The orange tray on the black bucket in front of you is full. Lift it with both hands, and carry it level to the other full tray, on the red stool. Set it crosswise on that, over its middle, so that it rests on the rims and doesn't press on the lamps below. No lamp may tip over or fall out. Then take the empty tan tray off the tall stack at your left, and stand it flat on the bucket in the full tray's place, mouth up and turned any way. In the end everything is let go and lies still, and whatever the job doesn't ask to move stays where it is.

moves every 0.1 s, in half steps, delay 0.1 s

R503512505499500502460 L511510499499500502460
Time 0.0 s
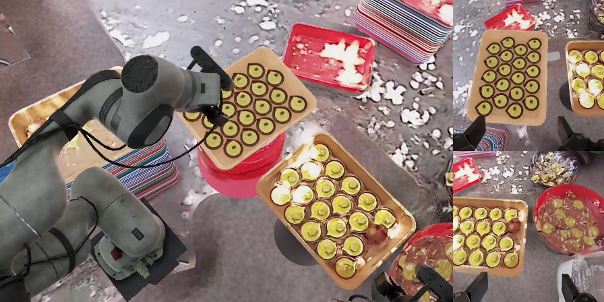C568 R600730255533589532569500427088e481681167 L495731370534589530564501423088e395682260

R507522511498500503460 L521522496498500503460
R515540520497500508460 L541538497493500505460
R517548526495502509470 L549546496491500505470
R519552528494502511479 L552548495492500507480
R519548528495500509489 L552546495492500507490
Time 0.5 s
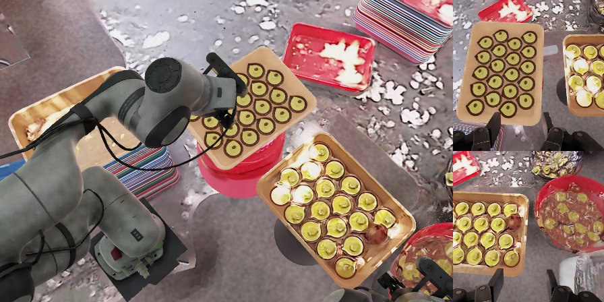C568 R602739259529592528568501427051e487674171 L503739369530592525564500423051e400675266

R519548528497500510500 L551546494492500507500
R517550526497500510500 L554548497491500505500
R519550528494500511500 L555546495492500507500
R519548528494502511500 L553548494491500508500
R519550528494502511500 L552546495491500508500
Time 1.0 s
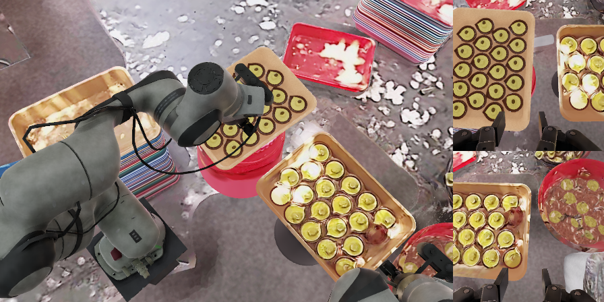C568 R607752265520595523568504426045e501664180 L516752367524596518564498423045e413663278

R520550526495500509500 L552548495491500505500
R519550528497500510500 L552548495492500507500
R519550528497500510500 L552548493492500507500
R519550528495500509500 L555546495492500507500
R520550526495502509500 L552546495491500505500
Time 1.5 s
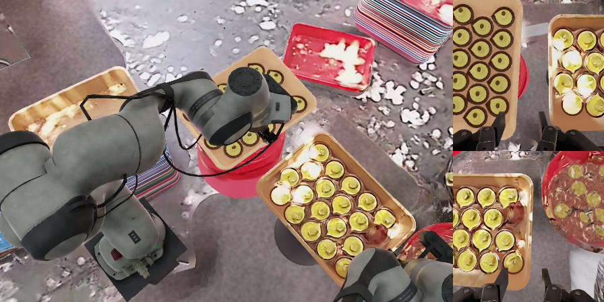C568 R611766272511598519567506426045e516657193 L529765366517598510564497423045e429656292

R519550525494502511500 L552548495492500507500
R520550526494500511500 L552548495492500507500
R520550529497500510500 L554548497491500508500
R519550528497500510500 L551548497491500508500
R512530514498500506500 L531526499496500505500
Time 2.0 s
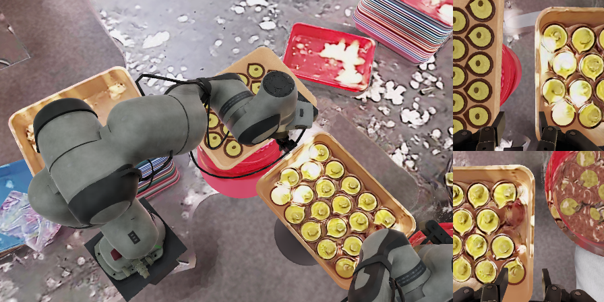C568 R616779278502599514565509425045e531655207 L542779364510599502564495423046e446656306

R510524516496500505500 L525520497498500503500
R507522513498502506500 L524520496496500502500
R510532516497502508500 L531532496493500505500
R512528514 L530528498495500503500
R507518511499500504500 L521514499
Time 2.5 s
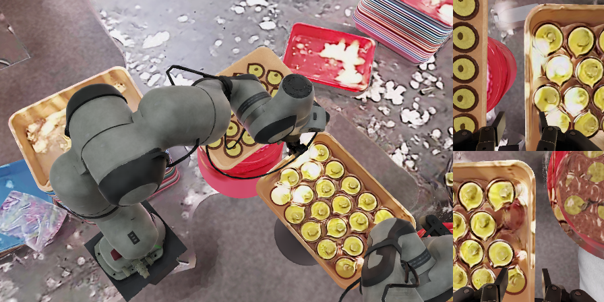C568 R618787282497599510564510424045e539657216 L549786363507600497564493423046e456658314

R504514508 L512510497498500503500
R505510507 L508510499
R505510507 L512510502
R503510505499500502500 L510508500
R504512508 L511510499499500502500
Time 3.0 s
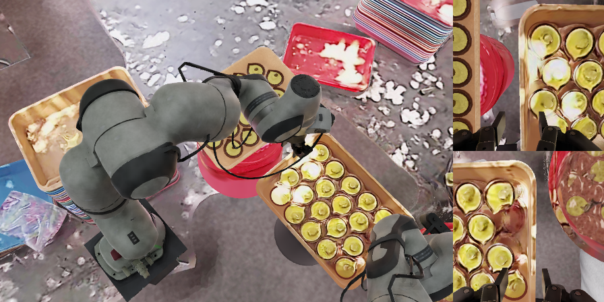C568 R619789283496599510564510424045e542658220 L552789363505600495564493423046e460659317

R504512508498500503500 L511512499
R503508505 L510508500
R502504504 L506502499
hold
hold
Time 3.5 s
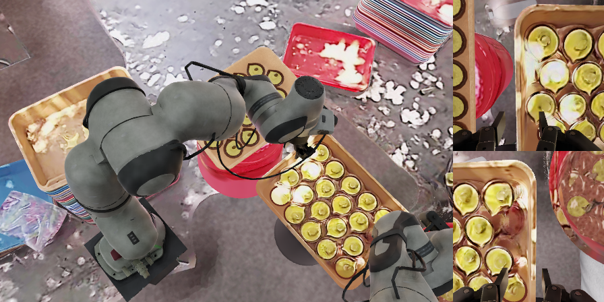C568 R620791284494599509564510424045e544659222 L554791363505600495564493423046e463661318

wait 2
R500514500 L502514501
R503528500 L502530504
R504552501 L502554504
R506558502 L501558506
R503552502 L501550506
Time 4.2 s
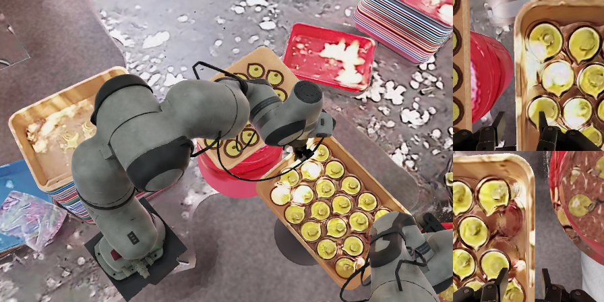C568 R620798284494599508564510424045e547660226 L554798363504600495564493423046e466662321

R503536502 L502538504
R503522502 L502526501
R503520500 L502522501
R503522500 L500518503
R503520500 L500518503
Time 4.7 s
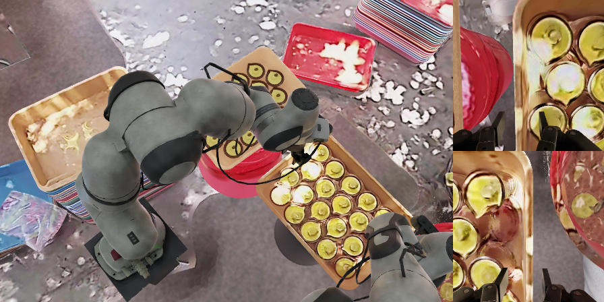C568 R620807284494599508564510424045e551663230 L554806363505600495564493423046e471665325

R502518501 L502518501
R503514502 L502516501
R504516501 L500514503
R503510500 L500510503
R503508500 L502506501
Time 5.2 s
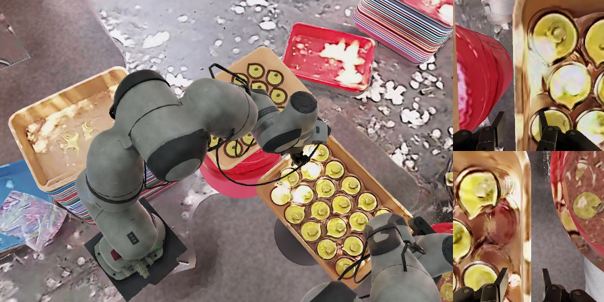C568 R621811285494599508564510424045e553665233 L554810364505600495564493423046e473667326

R502506501 L502508501
R502506501 L502506501
R503504500 L500504503
hold
hold
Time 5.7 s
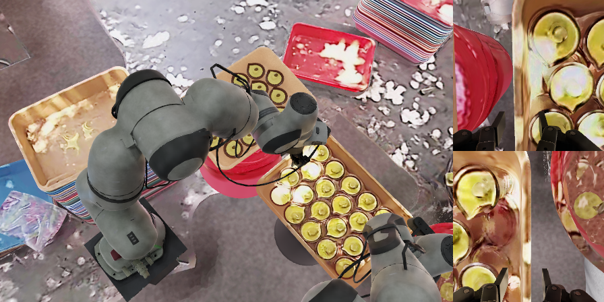C568 R621812285494599509564510424045e554665233 L554811364505600495564493423046e473667327

hold
hold
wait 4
R500502500501500498460 L500500500500500500460
R500504500501500498460 L500502500500500500460
R498504499500500500460 L500502500500500500460
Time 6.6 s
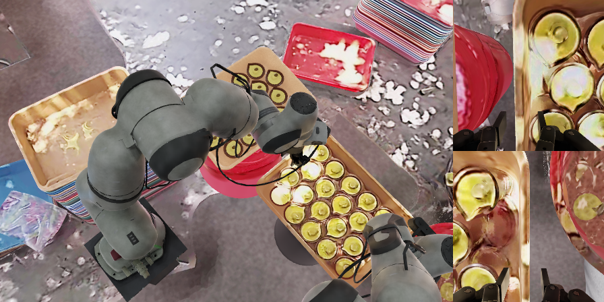C568 R621812285495599509564510424037e554665233 L554811364505600495564493423037e473667327

R498500499500500500468 L500502500500500500468
R500498500500500500477 L500502500500500500478
R500498500500500500487 L500502500500500500488
R501498498500500500490 L499502502500500500491
R501498498500500500490 L499502502500500500491
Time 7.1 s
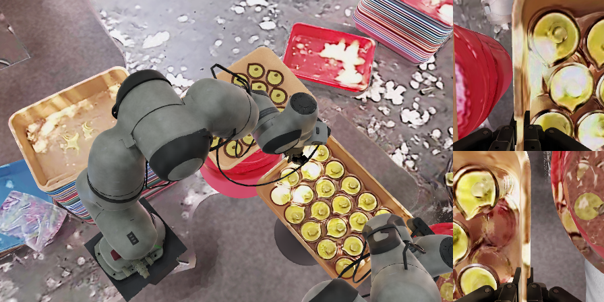C568 R621812285495599509564511424010e554665233 L554811364505600495564493423010e473667327

R501486498500500500490 L499490502500500500491
R501472498 L499476502
R501448498 L499450502
R501432498 L499428502
R500424500 L496420502
R500426500 L496422502
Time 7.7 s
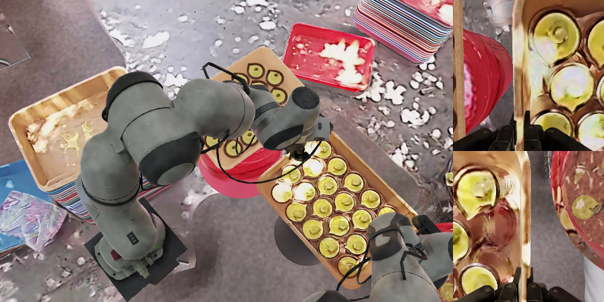C568 R620802285494599510564511424010e550662228 L554802364505600495564493423010e469664324

R488434516 L486430517
R479440529 L477438533
R465466547 L463462550
R461484553500502497490 L460482557
R459494552 L460490557500502497490
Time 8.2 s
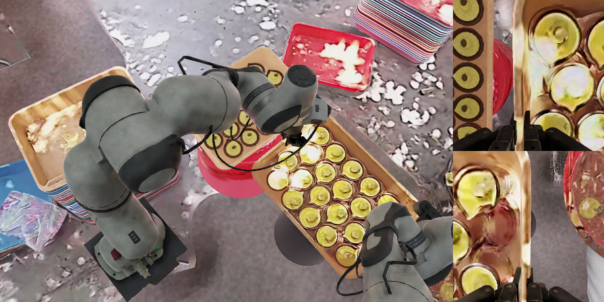C568 R614790292494599510564511424010e543659223 L549790371505600495564493423010e461660320

R461494553 L460490557
R462492554 L461488556
R462494554 L462488557
R462496554498502499490 L463490560
R461496553 L463490560
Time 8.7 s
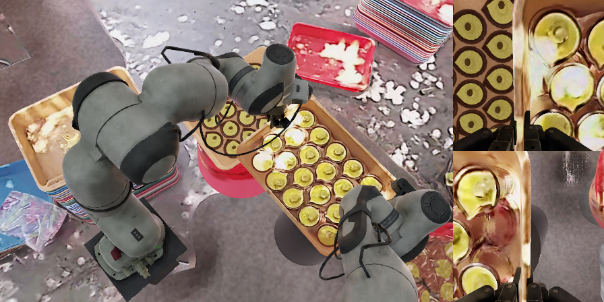C568 R603789306495599510563511423010e541659226 L538790386505600495563492423010e459660322

R461496553 L463490560501502498491
R462494554 L463490560
R462496554500502497491 L464490561
R461496553 L464490561
R459496554 L463490563498502499490
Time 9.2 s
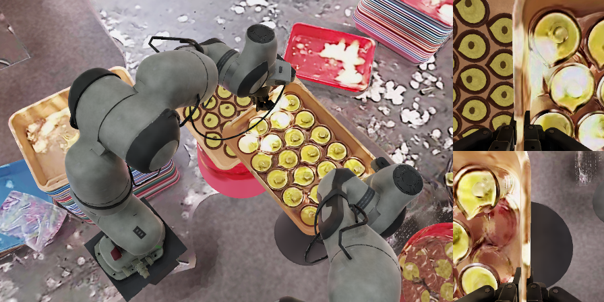C568 R591789321495599510562510423010e540660231 L527790401506600495562493422010e458661327

R461494556 L463490560
R462496554498502499491 L463490560
R462496554 L463488560501502498491
R461496553 L463488560
R461494553 L463488560
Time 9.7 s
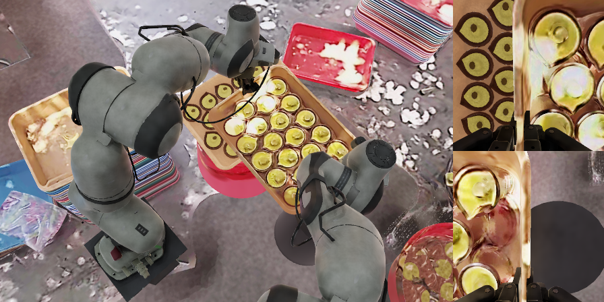C568 R580789335496599510562510422010e539662237 L516790416506600494561492422010e458663333

R461496553500502497491 L464490561
R461494556 L466490562501502498491
R459496554 L463490563
R461494556498502499491 L461490561
R462494554 L464488561500502497491
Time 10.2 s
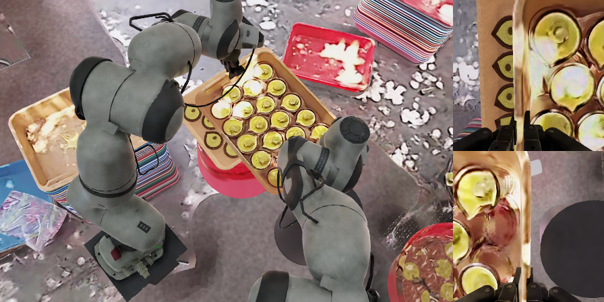C568 R568789350496599510561510421010e539666244 L505791431506600495561492421010e457666339

R461494556 L464488561
R459494554 L463488563
R459496554498502499491 L463488563
R463494550 L468488559501502498491
R478494531 L482488539
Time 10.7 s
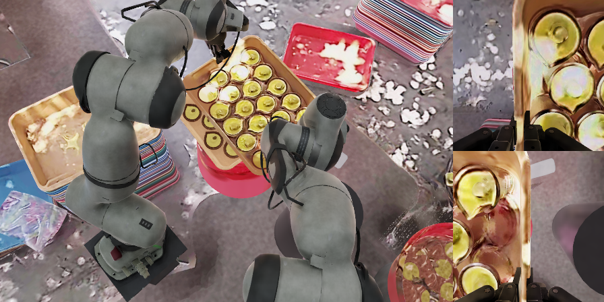C568 R557789364497599510560510421010e538670252 L495791446507600494560491420010e457671347

R484498523 L486492530
R485502522500502497491 L488494528
R478504528 L481496536
R481502523 L484496530
R496504512 L496498518
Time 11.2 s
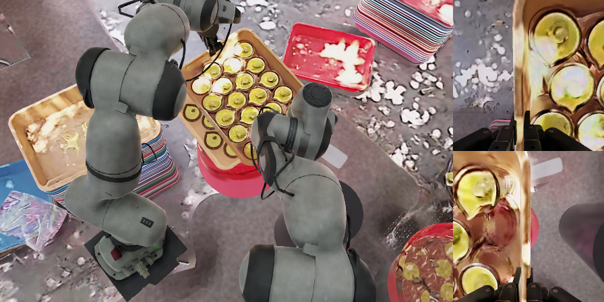C568 R551790371497599510560510420010e537674257 L489792454507600495559491420010e456674352

R501508506 L503500510
R500510503 L501504508
R498510506 L498500512
R498508506 L498500512
R499504504 L500496510
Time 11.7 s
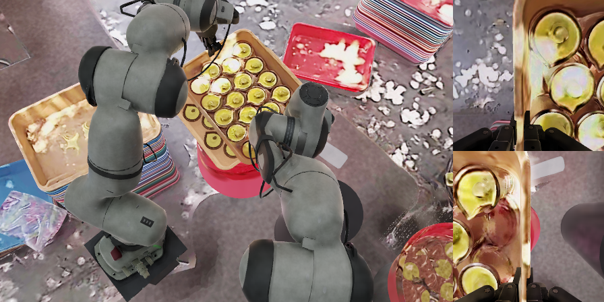C568 R550794373497599510560510420010e537676260 L488796456507600494559491420010e457676354

R502502501 L502494507
R502500501 L502492507
L503492505
L503490505
R503496500 L503488505
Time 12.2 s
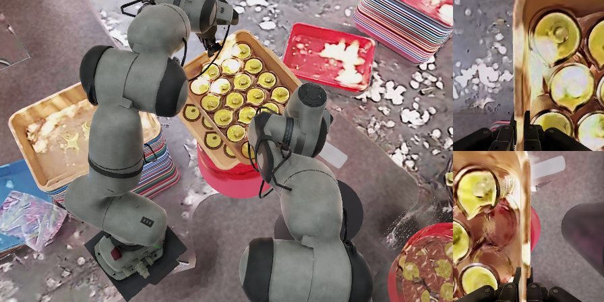C568 R549795373497599510560510420010e537676261 L488797456507600494559491420010e457677355

R503494500 L503486505
R501496498 L502488504
L500490503
L499494502
L499496502
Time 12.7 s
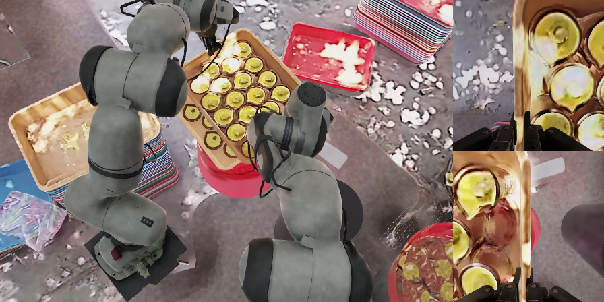C568 R550794373498599510559510420010e537676261 L488796456507600495559491420010e457677355

L500496503
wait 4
R501510498 L500510503
R501518498 L499518502
R500520500 L499520502
R502518501 L499516504
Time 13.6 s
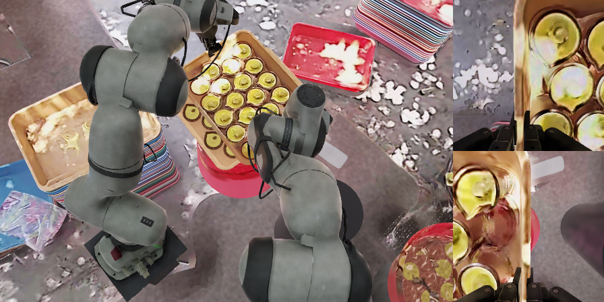C568 R549797373498599510559509420010e537677261 L489798456507600494559491420010e457677356

R502512501 L499512504
R500514500 L500514503
R500516500 L499518504
R502512501 L499512504
R502508501 L499510504
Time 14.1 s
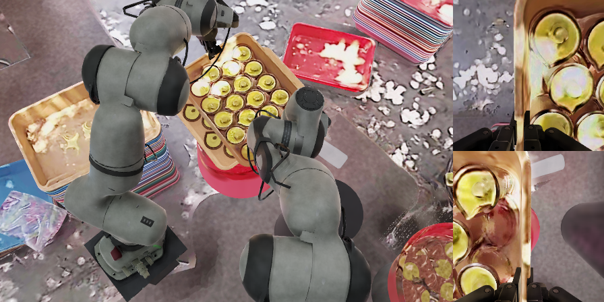C568 R549800373498599510559509420010e537678262 L489801456507600494559491420010e457678357

R502504501 L499510504
R502504501 L499508504
R502504501 L498508503
R502504501 L498508503
R502504501 L498508503
L498508503
L498508503
L498508503
L498508503
L498508503
L498508503
L498508503
L498508503
R502502501500500500540 L498508503500502500540
R502502501500500500540 L498506503500502500540
R500502503500500500539 L498506503500502500539
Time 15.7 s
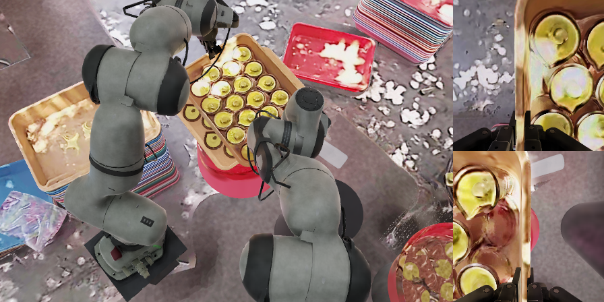C568 R550801372498600509559508420015e537678263 L488801457508600495559491420016e457678357

R494502508502500501530 L503510492499502502530
R491488508502500501521 L505492491499500502520
R496472505502500501512 L502474494500500500512
R499446502 L495446496
R497432498 L498436493
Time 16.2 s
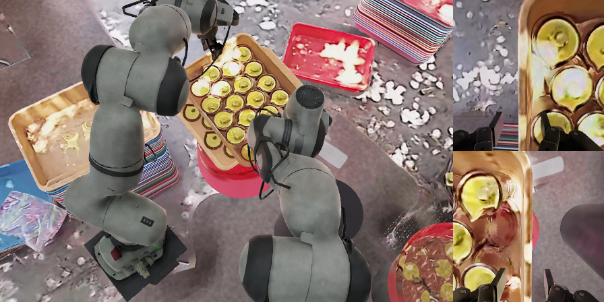C568 R550797373499599510559509420050e537677261 L489798457508600496559492420050e457677356

R501428493 L493432492
R503434487 L489436491
R511442473502498501500 L473448486
R515448461 L464456481
R522462446504498501500 L451472474
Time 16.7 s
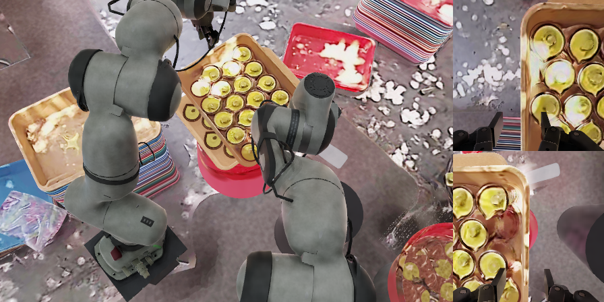C568 R552779370499599510560509420050e535670253 L485781456507600496559492420051e454671349

R525472443 L447482471
R526480439506498499500 L444492471
R527482440506498499500 L444494474499502502500
R527482440506498499500 L444496474
R529482438504498501500 L446494472
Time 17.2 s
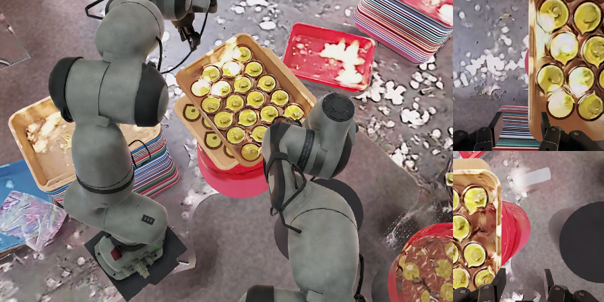C568 R560772354500599514561511421050e534662238 L471777450507600495559492420051e448666342

R527482440504498501500 L443494472
R527482440507496501500 L443494472502502501500
R529482441507496501500 L444494474
R527482440 L446494472
R527482440504498501500 L444494474499502502500
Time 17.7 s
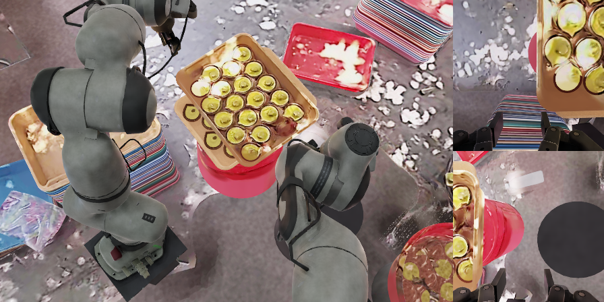C568 R568767339499598518563514423050e531657224 L456775444506600496559493419051e443662336

R526482441506498499500 L444494474
R529482438506498499500 L446494472
R527482440506498499500 L444492471
R529480441506498499500 L444492471
R527480440 L447494471499504502500
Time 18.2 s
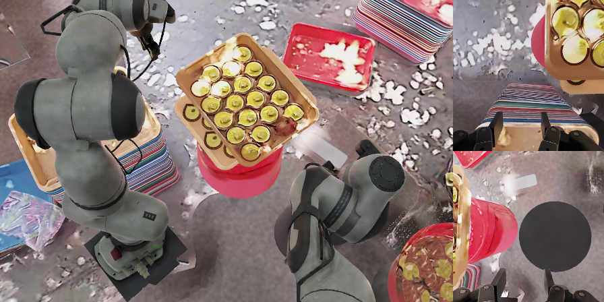C568 R577762323500598522564517425050e527655210 L440773438505600496558493419051e439660330

R527482440504496501500 L446494472
R527482440504496501500 L446494472
R530482440506498499500 L444492474
R527480440 L446494472
R529482438504496498500 L446494472
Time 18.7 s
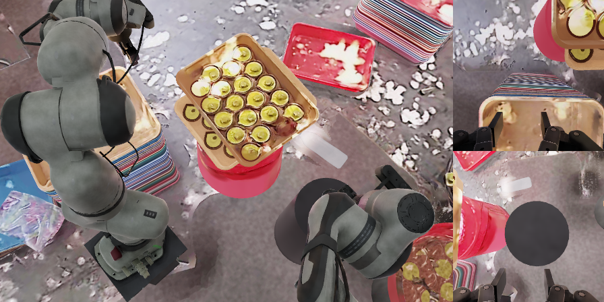C568 R585757307500597525565519426050e522656197 L425771432504600496558494418051e436658324

R530482440 L446494472
R530482440506498499500 L446494472499502502500
R530480440 L446494472
R529482438506498499500 L448494472
R529482438504496498500 L446492472
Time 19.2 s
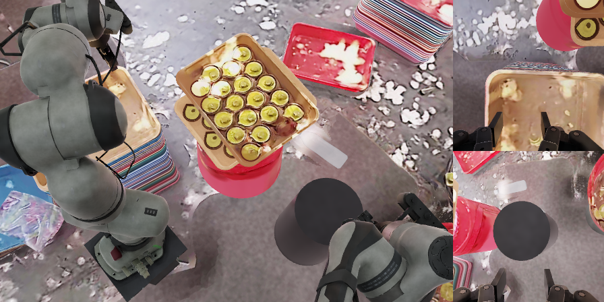C568 R593752292500596529566521428050e517658186 L410769426503600495557494418051e433657320

R527482440504496498500 L446492472
R530480440503498500500 L446494472499504502500
R530480440504498501500 L447494473
R530480440504496498500 L447494473
R528482446504496498500 L451494474
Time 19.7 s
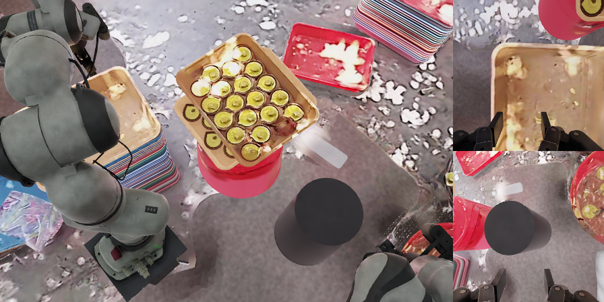C568 R601748276501594533568524431050e512661178 L395767420502600495556495418051e430656316

R522484453 L459494478
R519488464503498500500 L470496484
R509492482 L485498490
R508494483 L487498490
R509494482 L487498490
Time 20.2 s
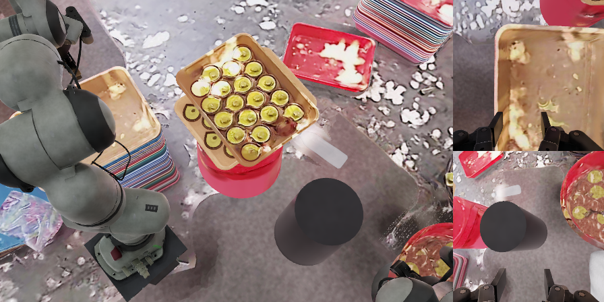C568 R606745266501594535569525432050e510663174 L386766416502600495556495418051e429656315

R512492479 L482496488
R506492482 L485498490
R504496488503498500500 L491498493
R506496487 L492500494
R503496492 L495500493
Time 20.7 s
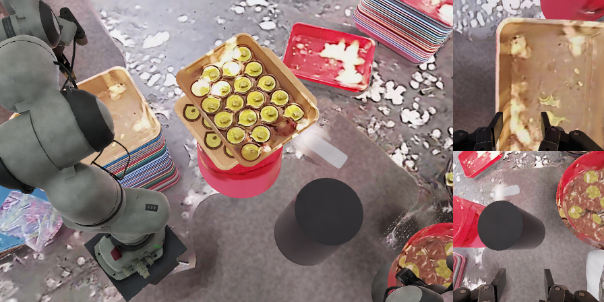C568 R608743262501593536570525433050e509664173 L383766415502600496556495418051e428656315

R502496494 L493500492
R505494491 L492498494
R505496491 L492498494
R502496494 L498500496
L502502497
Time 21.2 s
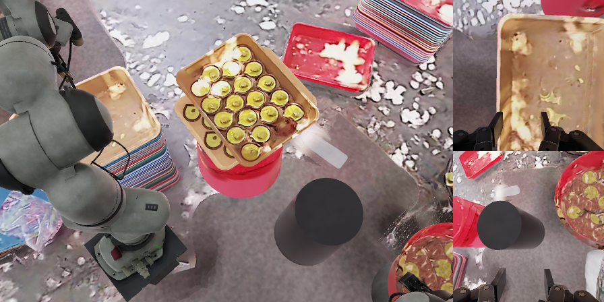C568 R609743260501593536570526433050e509664173 L380765414502600495556495418051e428656314

L502502497
L502502497
L502502497
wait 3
L495514503502502504500
L489526507503502505500
L480550512507502508500
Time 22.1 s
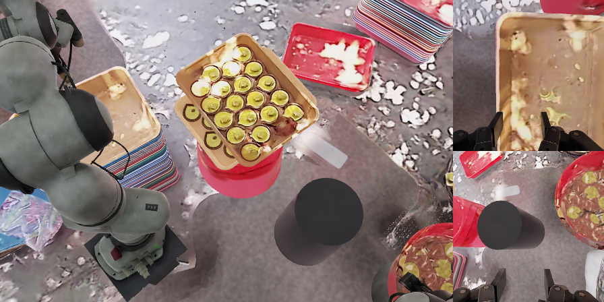C568 R609743260501593536570526433050e509664173 L380767414501600496555496417051e428657315

L470560515507502511500
L468564515508502512500
L472562516508502512500
L472562516508502509500
L469564514508502509500
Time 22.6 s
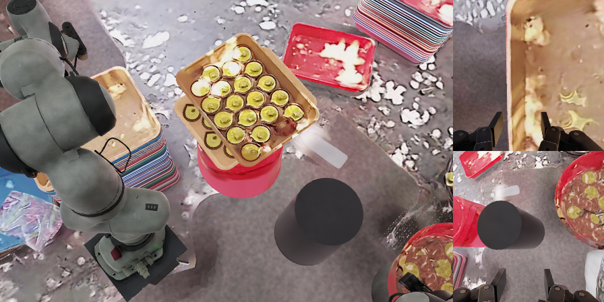C568 R609743260501593536570526433050e509664173 L373782418492600502554506416051e428658324

L474566513507500508500
L481566511503500505500
L486564512503502502500
L490538510
L493530505
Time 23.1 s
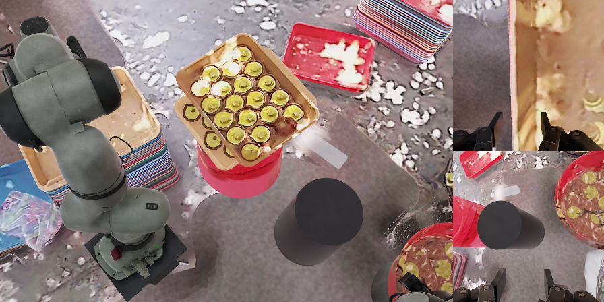C568 R609743260501593536570526433050e509664173 L368799420487599505552512415051e428663337

L496528502
L495538503
L495534506
L497520508
L495516503
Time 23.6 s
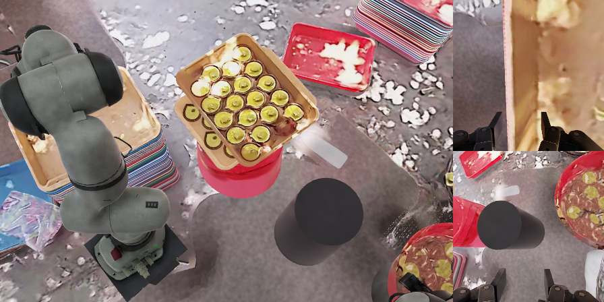C568 R609743260501593536570526433050e509664173 L367807421487599506552512415051e427666343

L496516502
L498512503
L498510503
L498510503
L498514503
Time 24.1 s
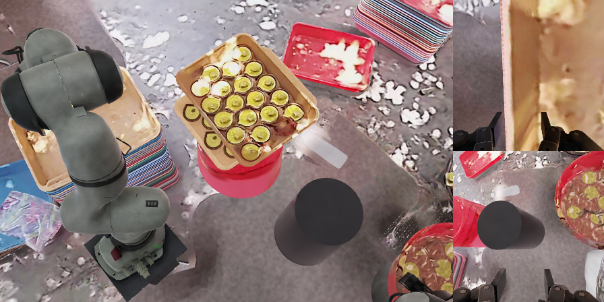C568 R609743260501593536570526433050e509664173 L367810421487599506552512415051e426668346

L498510503
L498502503
hold
hold
hold
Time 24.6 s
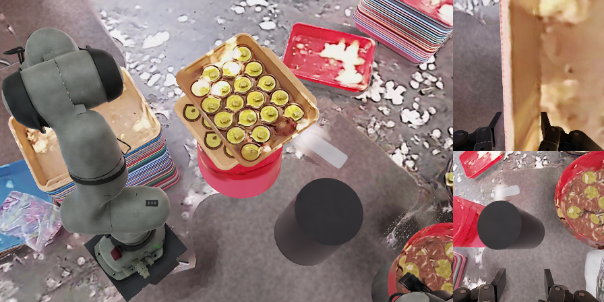C568 R609743260501593536570526433050e509664173 L366812421487599506552512415051e426669347

hold
L500500500500500500460
L500502500500500500460
L499502502500500500460
L499502502500500500463
L499502502500500500472
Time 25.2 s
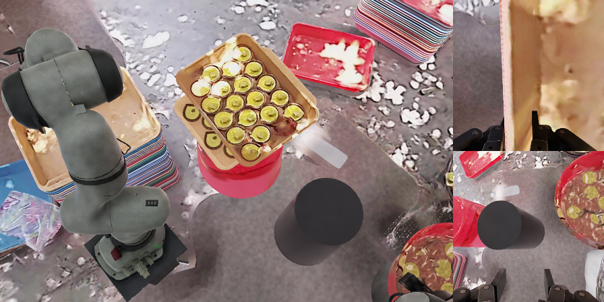C568 R609743260501593536570526433050e509664173 L366812422487599506552512416027e426669347

L498504499500500500476
L498504499500500500476
L498504499500500500476
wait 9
L500488500
L500474500
L502450501
L503438502
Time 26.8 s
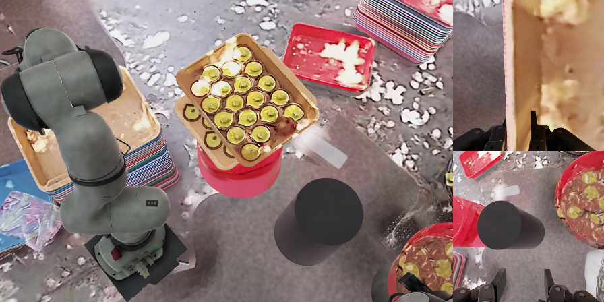C568 R609743260501593536570526433050e509664173 L366809422488599506552512416023e426668345

L503442500491498495478
L504450495482498491480
L504454495471498485482
L505454497468498482485
L502456497467498481488
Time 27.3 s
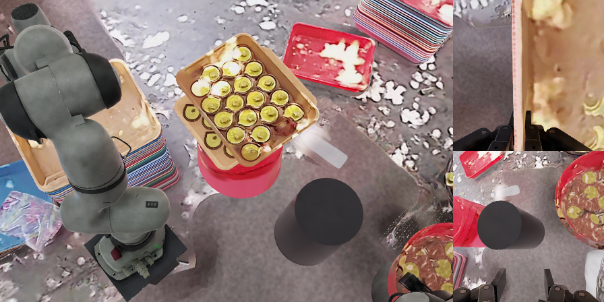C568 R609743260501593536570526433050e509664173 L368796420496600492554495416011e427665341

L503454500469498481490
L505448497469496481491
L507444495469496481490
L505440497472498483490
L503436500477498487490
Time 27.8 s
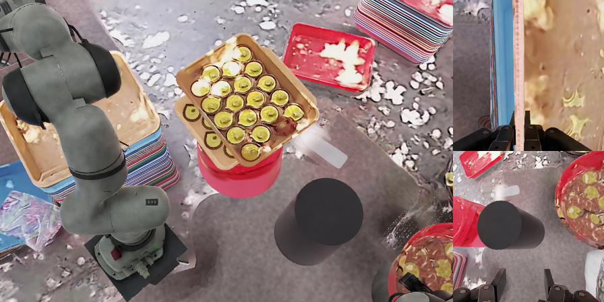C568 R609743260501593536570526433050e509664173 L370785419514593465552463423010e424672351

L503446500488498493490
L501460498494500498490
L502482497
L502490494
L500492497
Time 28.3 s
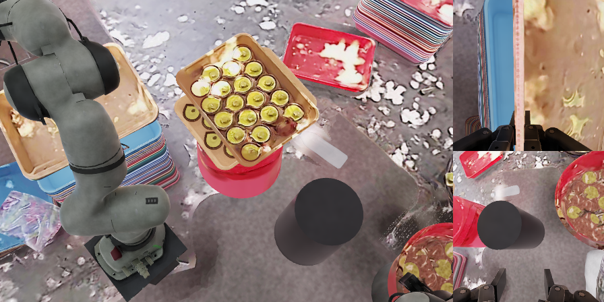C568 R609743260501593536570526433050e509664173 L371777419518589458550455426010e422675354

L498490496
L498490496
L498490496
L500494497
hold
hold
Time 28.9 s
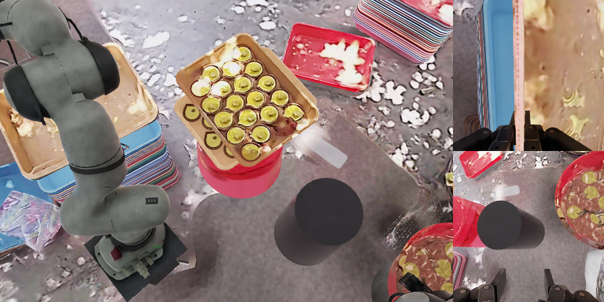C568 R609743260501593536570526433050e509664173 L371776419518589458550455426010e422675354

hold
L512498504
L524500509
L549500516501502498490
L565500521500504497490
L563500520
L561502520500504497490
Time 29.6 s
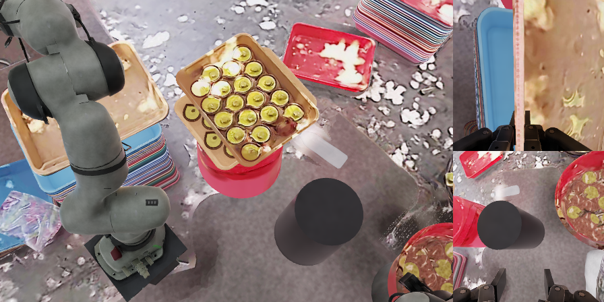C568 R609743260501593536570526433050e509664173 L381776423517588457548454425010e425674354

L562502519
L568500521500504497490
L571498520
L570500518501504498490
L566500517500504497490
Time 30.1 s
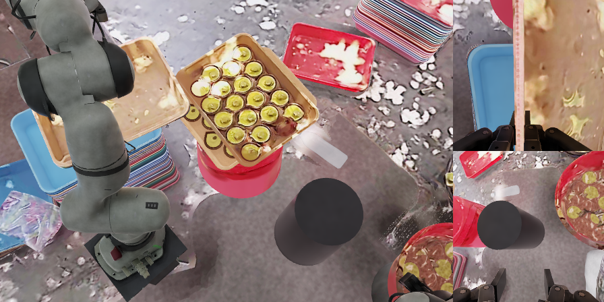C568 R609743260501593536570526433050e509664173 L398776428517588456545453424010e430674355

L567500515500504497490
L570502515
L570500515501504498490
L570500512
L571500510500504497490
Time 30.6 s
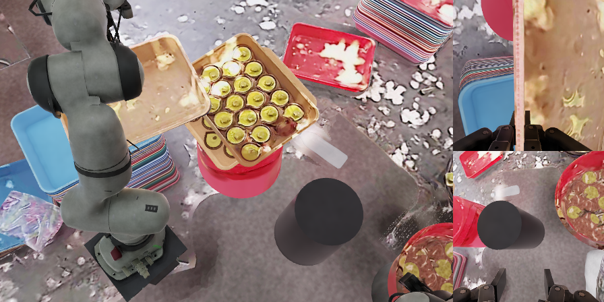C568 R609743260501593536570526433050e509664173 L416776432516588455541452422010e435673354

L569502509
L568502508500504497490
L571500508
L572500506501502498490
L573500504501504498490
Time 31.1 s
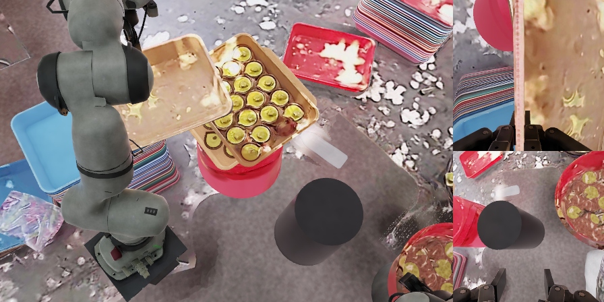C568 R609743260501593536570526433050e509664173 L435776433515587453537451421010e439673354

L570500502
L570500502500502497490
L570500499500504497490
L569500496
L572500496500504497490
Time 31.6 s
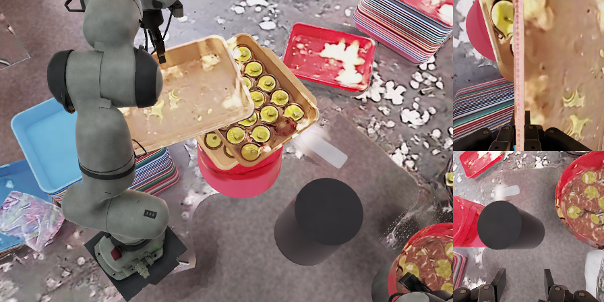C568 R609743260501593536570526433050e509664173 L453776433514587453533451419010e444673354

L572500493
L570500492500502497490
L570500492501504498490
L570500489
L570500486500502497490
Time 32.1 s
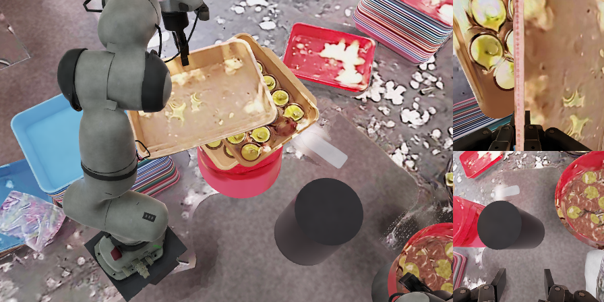C568 R609743260501593536570526433050e509664173 L471776431513587452529450418010e449673353

L569498484
L568500482500502497490
L569500481501504498490
L570500479
L569498478501502498490
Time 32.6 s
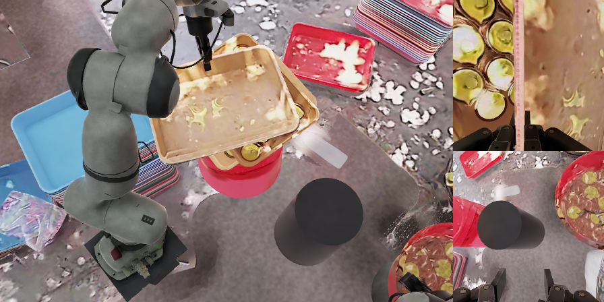C568 R609743260501593536570526433050e509664173 L489776426512586451526450418010e453673352

L566498475500502497490
L564500474500502497490
L565500473500502497490
L565500470501502498490
L566498468501502498490
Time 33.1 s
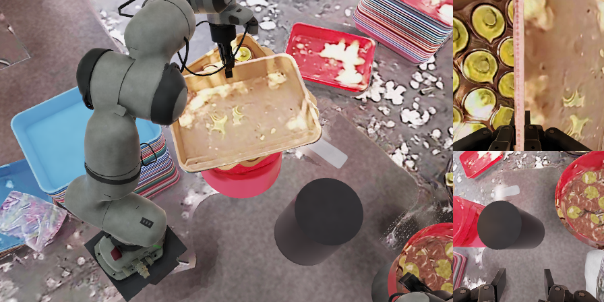C568 R609743260501593536570526433050e509664173 L506776420511586451523449417010e458673349

L565498467
L562500467500502497490
L560500466
L560500463500502497490
L561498462
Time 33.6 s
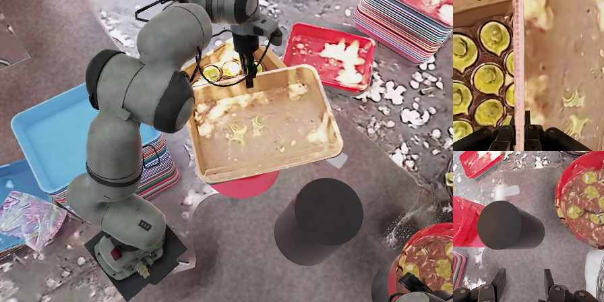C568 R609743260501593536570526433050e509664173 L522776411510586450520450416010e462672347

L560498460501502498490
L560498460
L558498456
L558500456500502497490
L555500457
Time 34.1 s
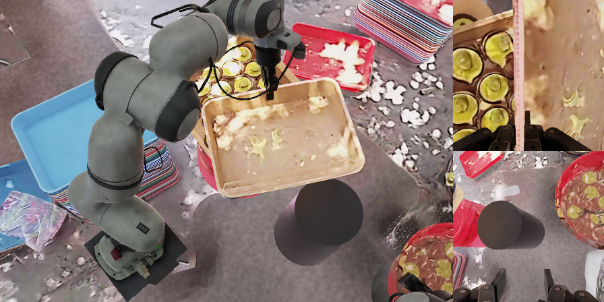C568 R609743260501593536570526433050e509664173 L538776400509587451517450415010e465671343

L556498455
L556498455500500500490
L553498453500502500490
L553498453
L553500455500500497490
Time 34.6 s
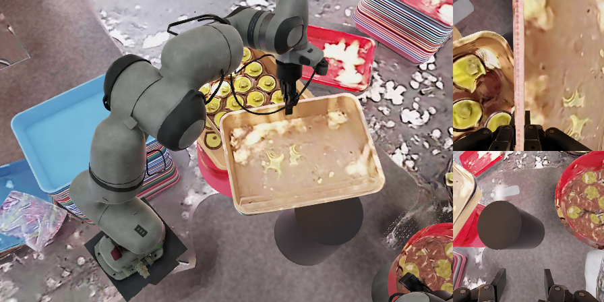C568 R609743260501593536570526433050e509664173 L551776387507587451515450415010e469671340

L553500453
L554500451500502497490
L554500451
L554500454
L554500454501500498490
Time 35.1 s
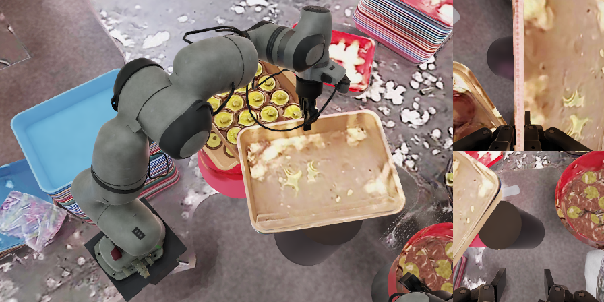C568 R609743260501593536570526433050e509664173 L564776374507587451513450414010e473672337

L554500454
L554508454500502500490
L552518457
L551524459
L544536464500500497490
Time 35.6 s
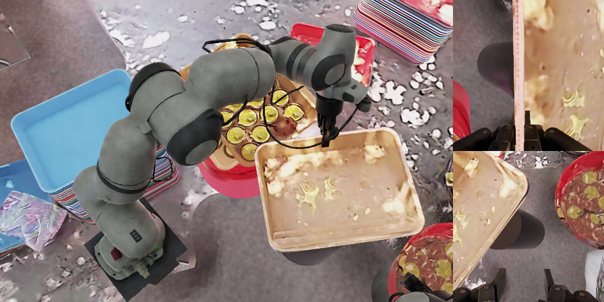C568 R609743260501593536570526433050e509664173 L577778362506587451512450414010e479674336

L536548470
L531556476
L524560483
L517560488500500497490
L511566496
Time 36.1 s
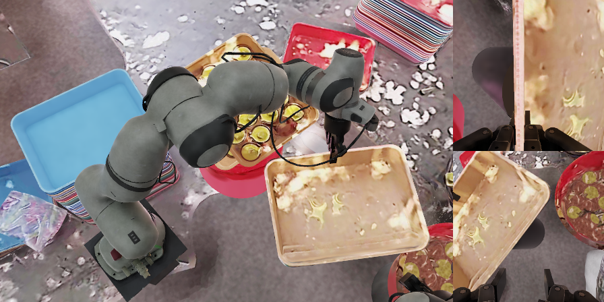C568 R609743260501593536570526433050e509664173 L585792355506587451511451414010e485680338

L507564498
L507552498
L506540499
L506532499
L506526499
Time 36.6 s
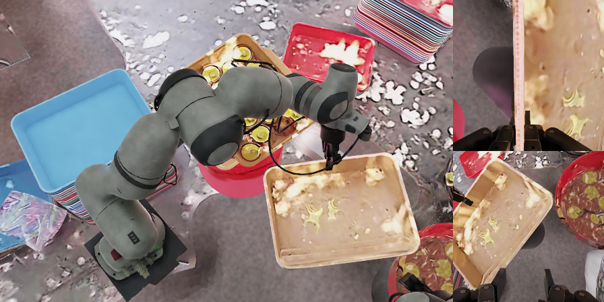C568 R609743260501593536570526433050e509664173 L585807354506587451510451414010e489686340

L507514498
L506510499
L506510499
L506514499
L506514499
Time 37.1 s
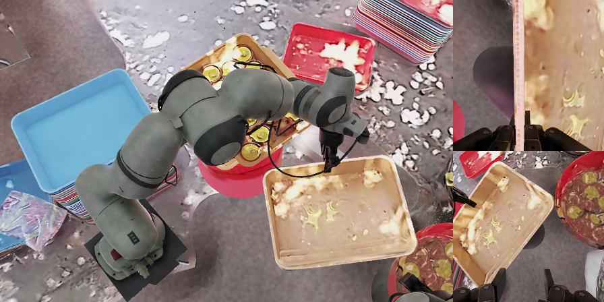C568 R609743260501593536570526433050e509664173 L585812354506587451510451414010e491688341

L506512499
L506508499
L506506499
L506504499
L506502499
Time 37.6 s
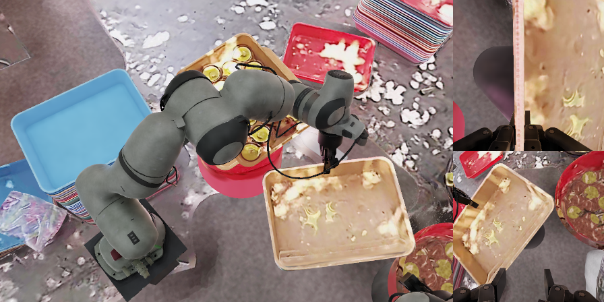C568 R609743260501593536570526433050e509664173 L585815354506587451510451414010e492689342

L506500499
L506498499
L504498501
hold
hold
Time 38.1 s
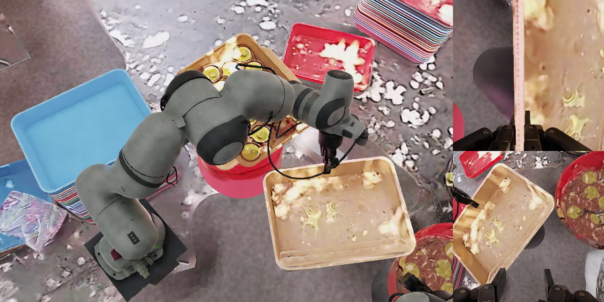C568 R609743260501593536570526433050e509664173 L586815354506587451510450414010e492690342

hold
hold
L501500498500500500530
L500500500500500500530
L500500500500500500529
L497502500502500501519
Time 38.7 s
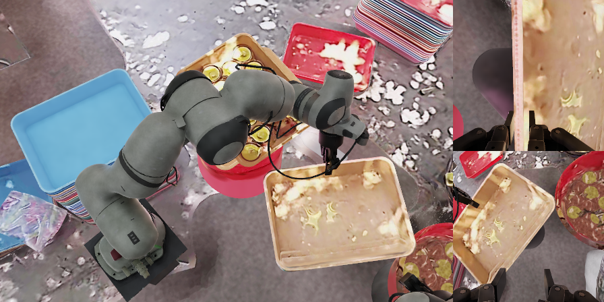C568 R609743260501593536570526433050e509664173 L586814354507587450510450414026e492689342

L498494503508500503510
L498484506513500503500
L498464512525500504500
L493454515532500505500
L495434509530500504500
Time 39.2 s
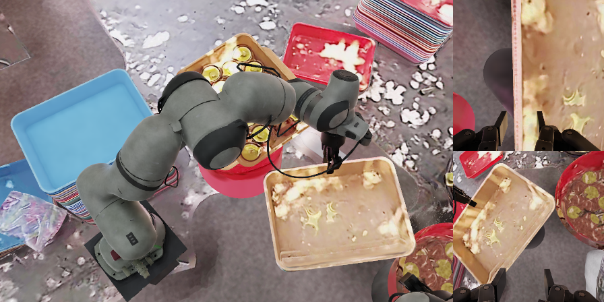C568 R609743260501593536570526433050e509664173 L586809356505592461511461409040e490685338

L493422505523498503500
L492418507520498503500
L492418504518500504500
L496432499515500504500
L496444502513500503500
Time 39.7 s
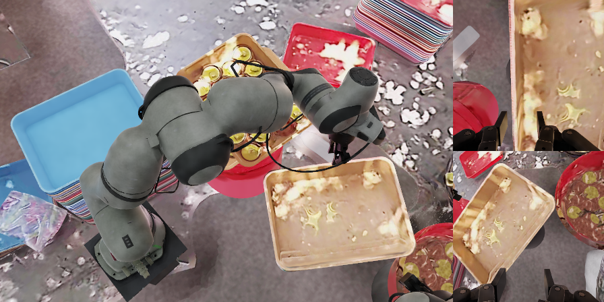C568 R609743260501593536570526433050e509664173 L585789357503598480512480403040e483674327

L496470505509500502500
L499486502
hold
hold
hold
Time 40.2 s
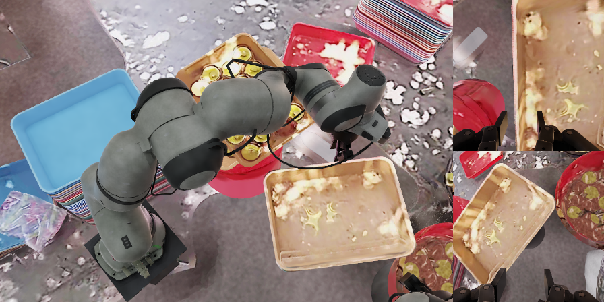C568 R609743260501593536570526433050e509664173 L585782358502599484512484402040e481671324

hold
hold
hold
hold
hold
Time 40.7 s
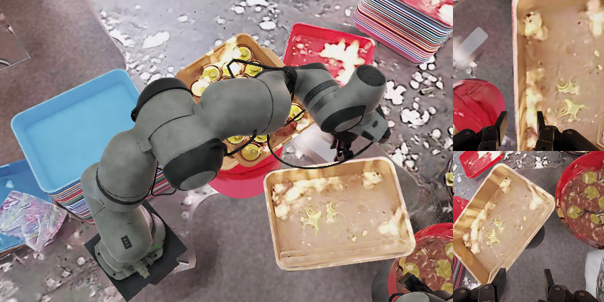C568 R609743260501593536570526433050e509664173 L585782358502599485512485402040e481671324

hold
hold
hold
hold
hold
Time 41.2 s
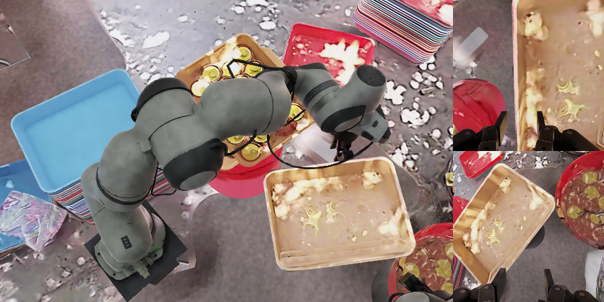C568 R609743260501593536570526433050e509664173 L585782358502599485512485402040e481671324

done
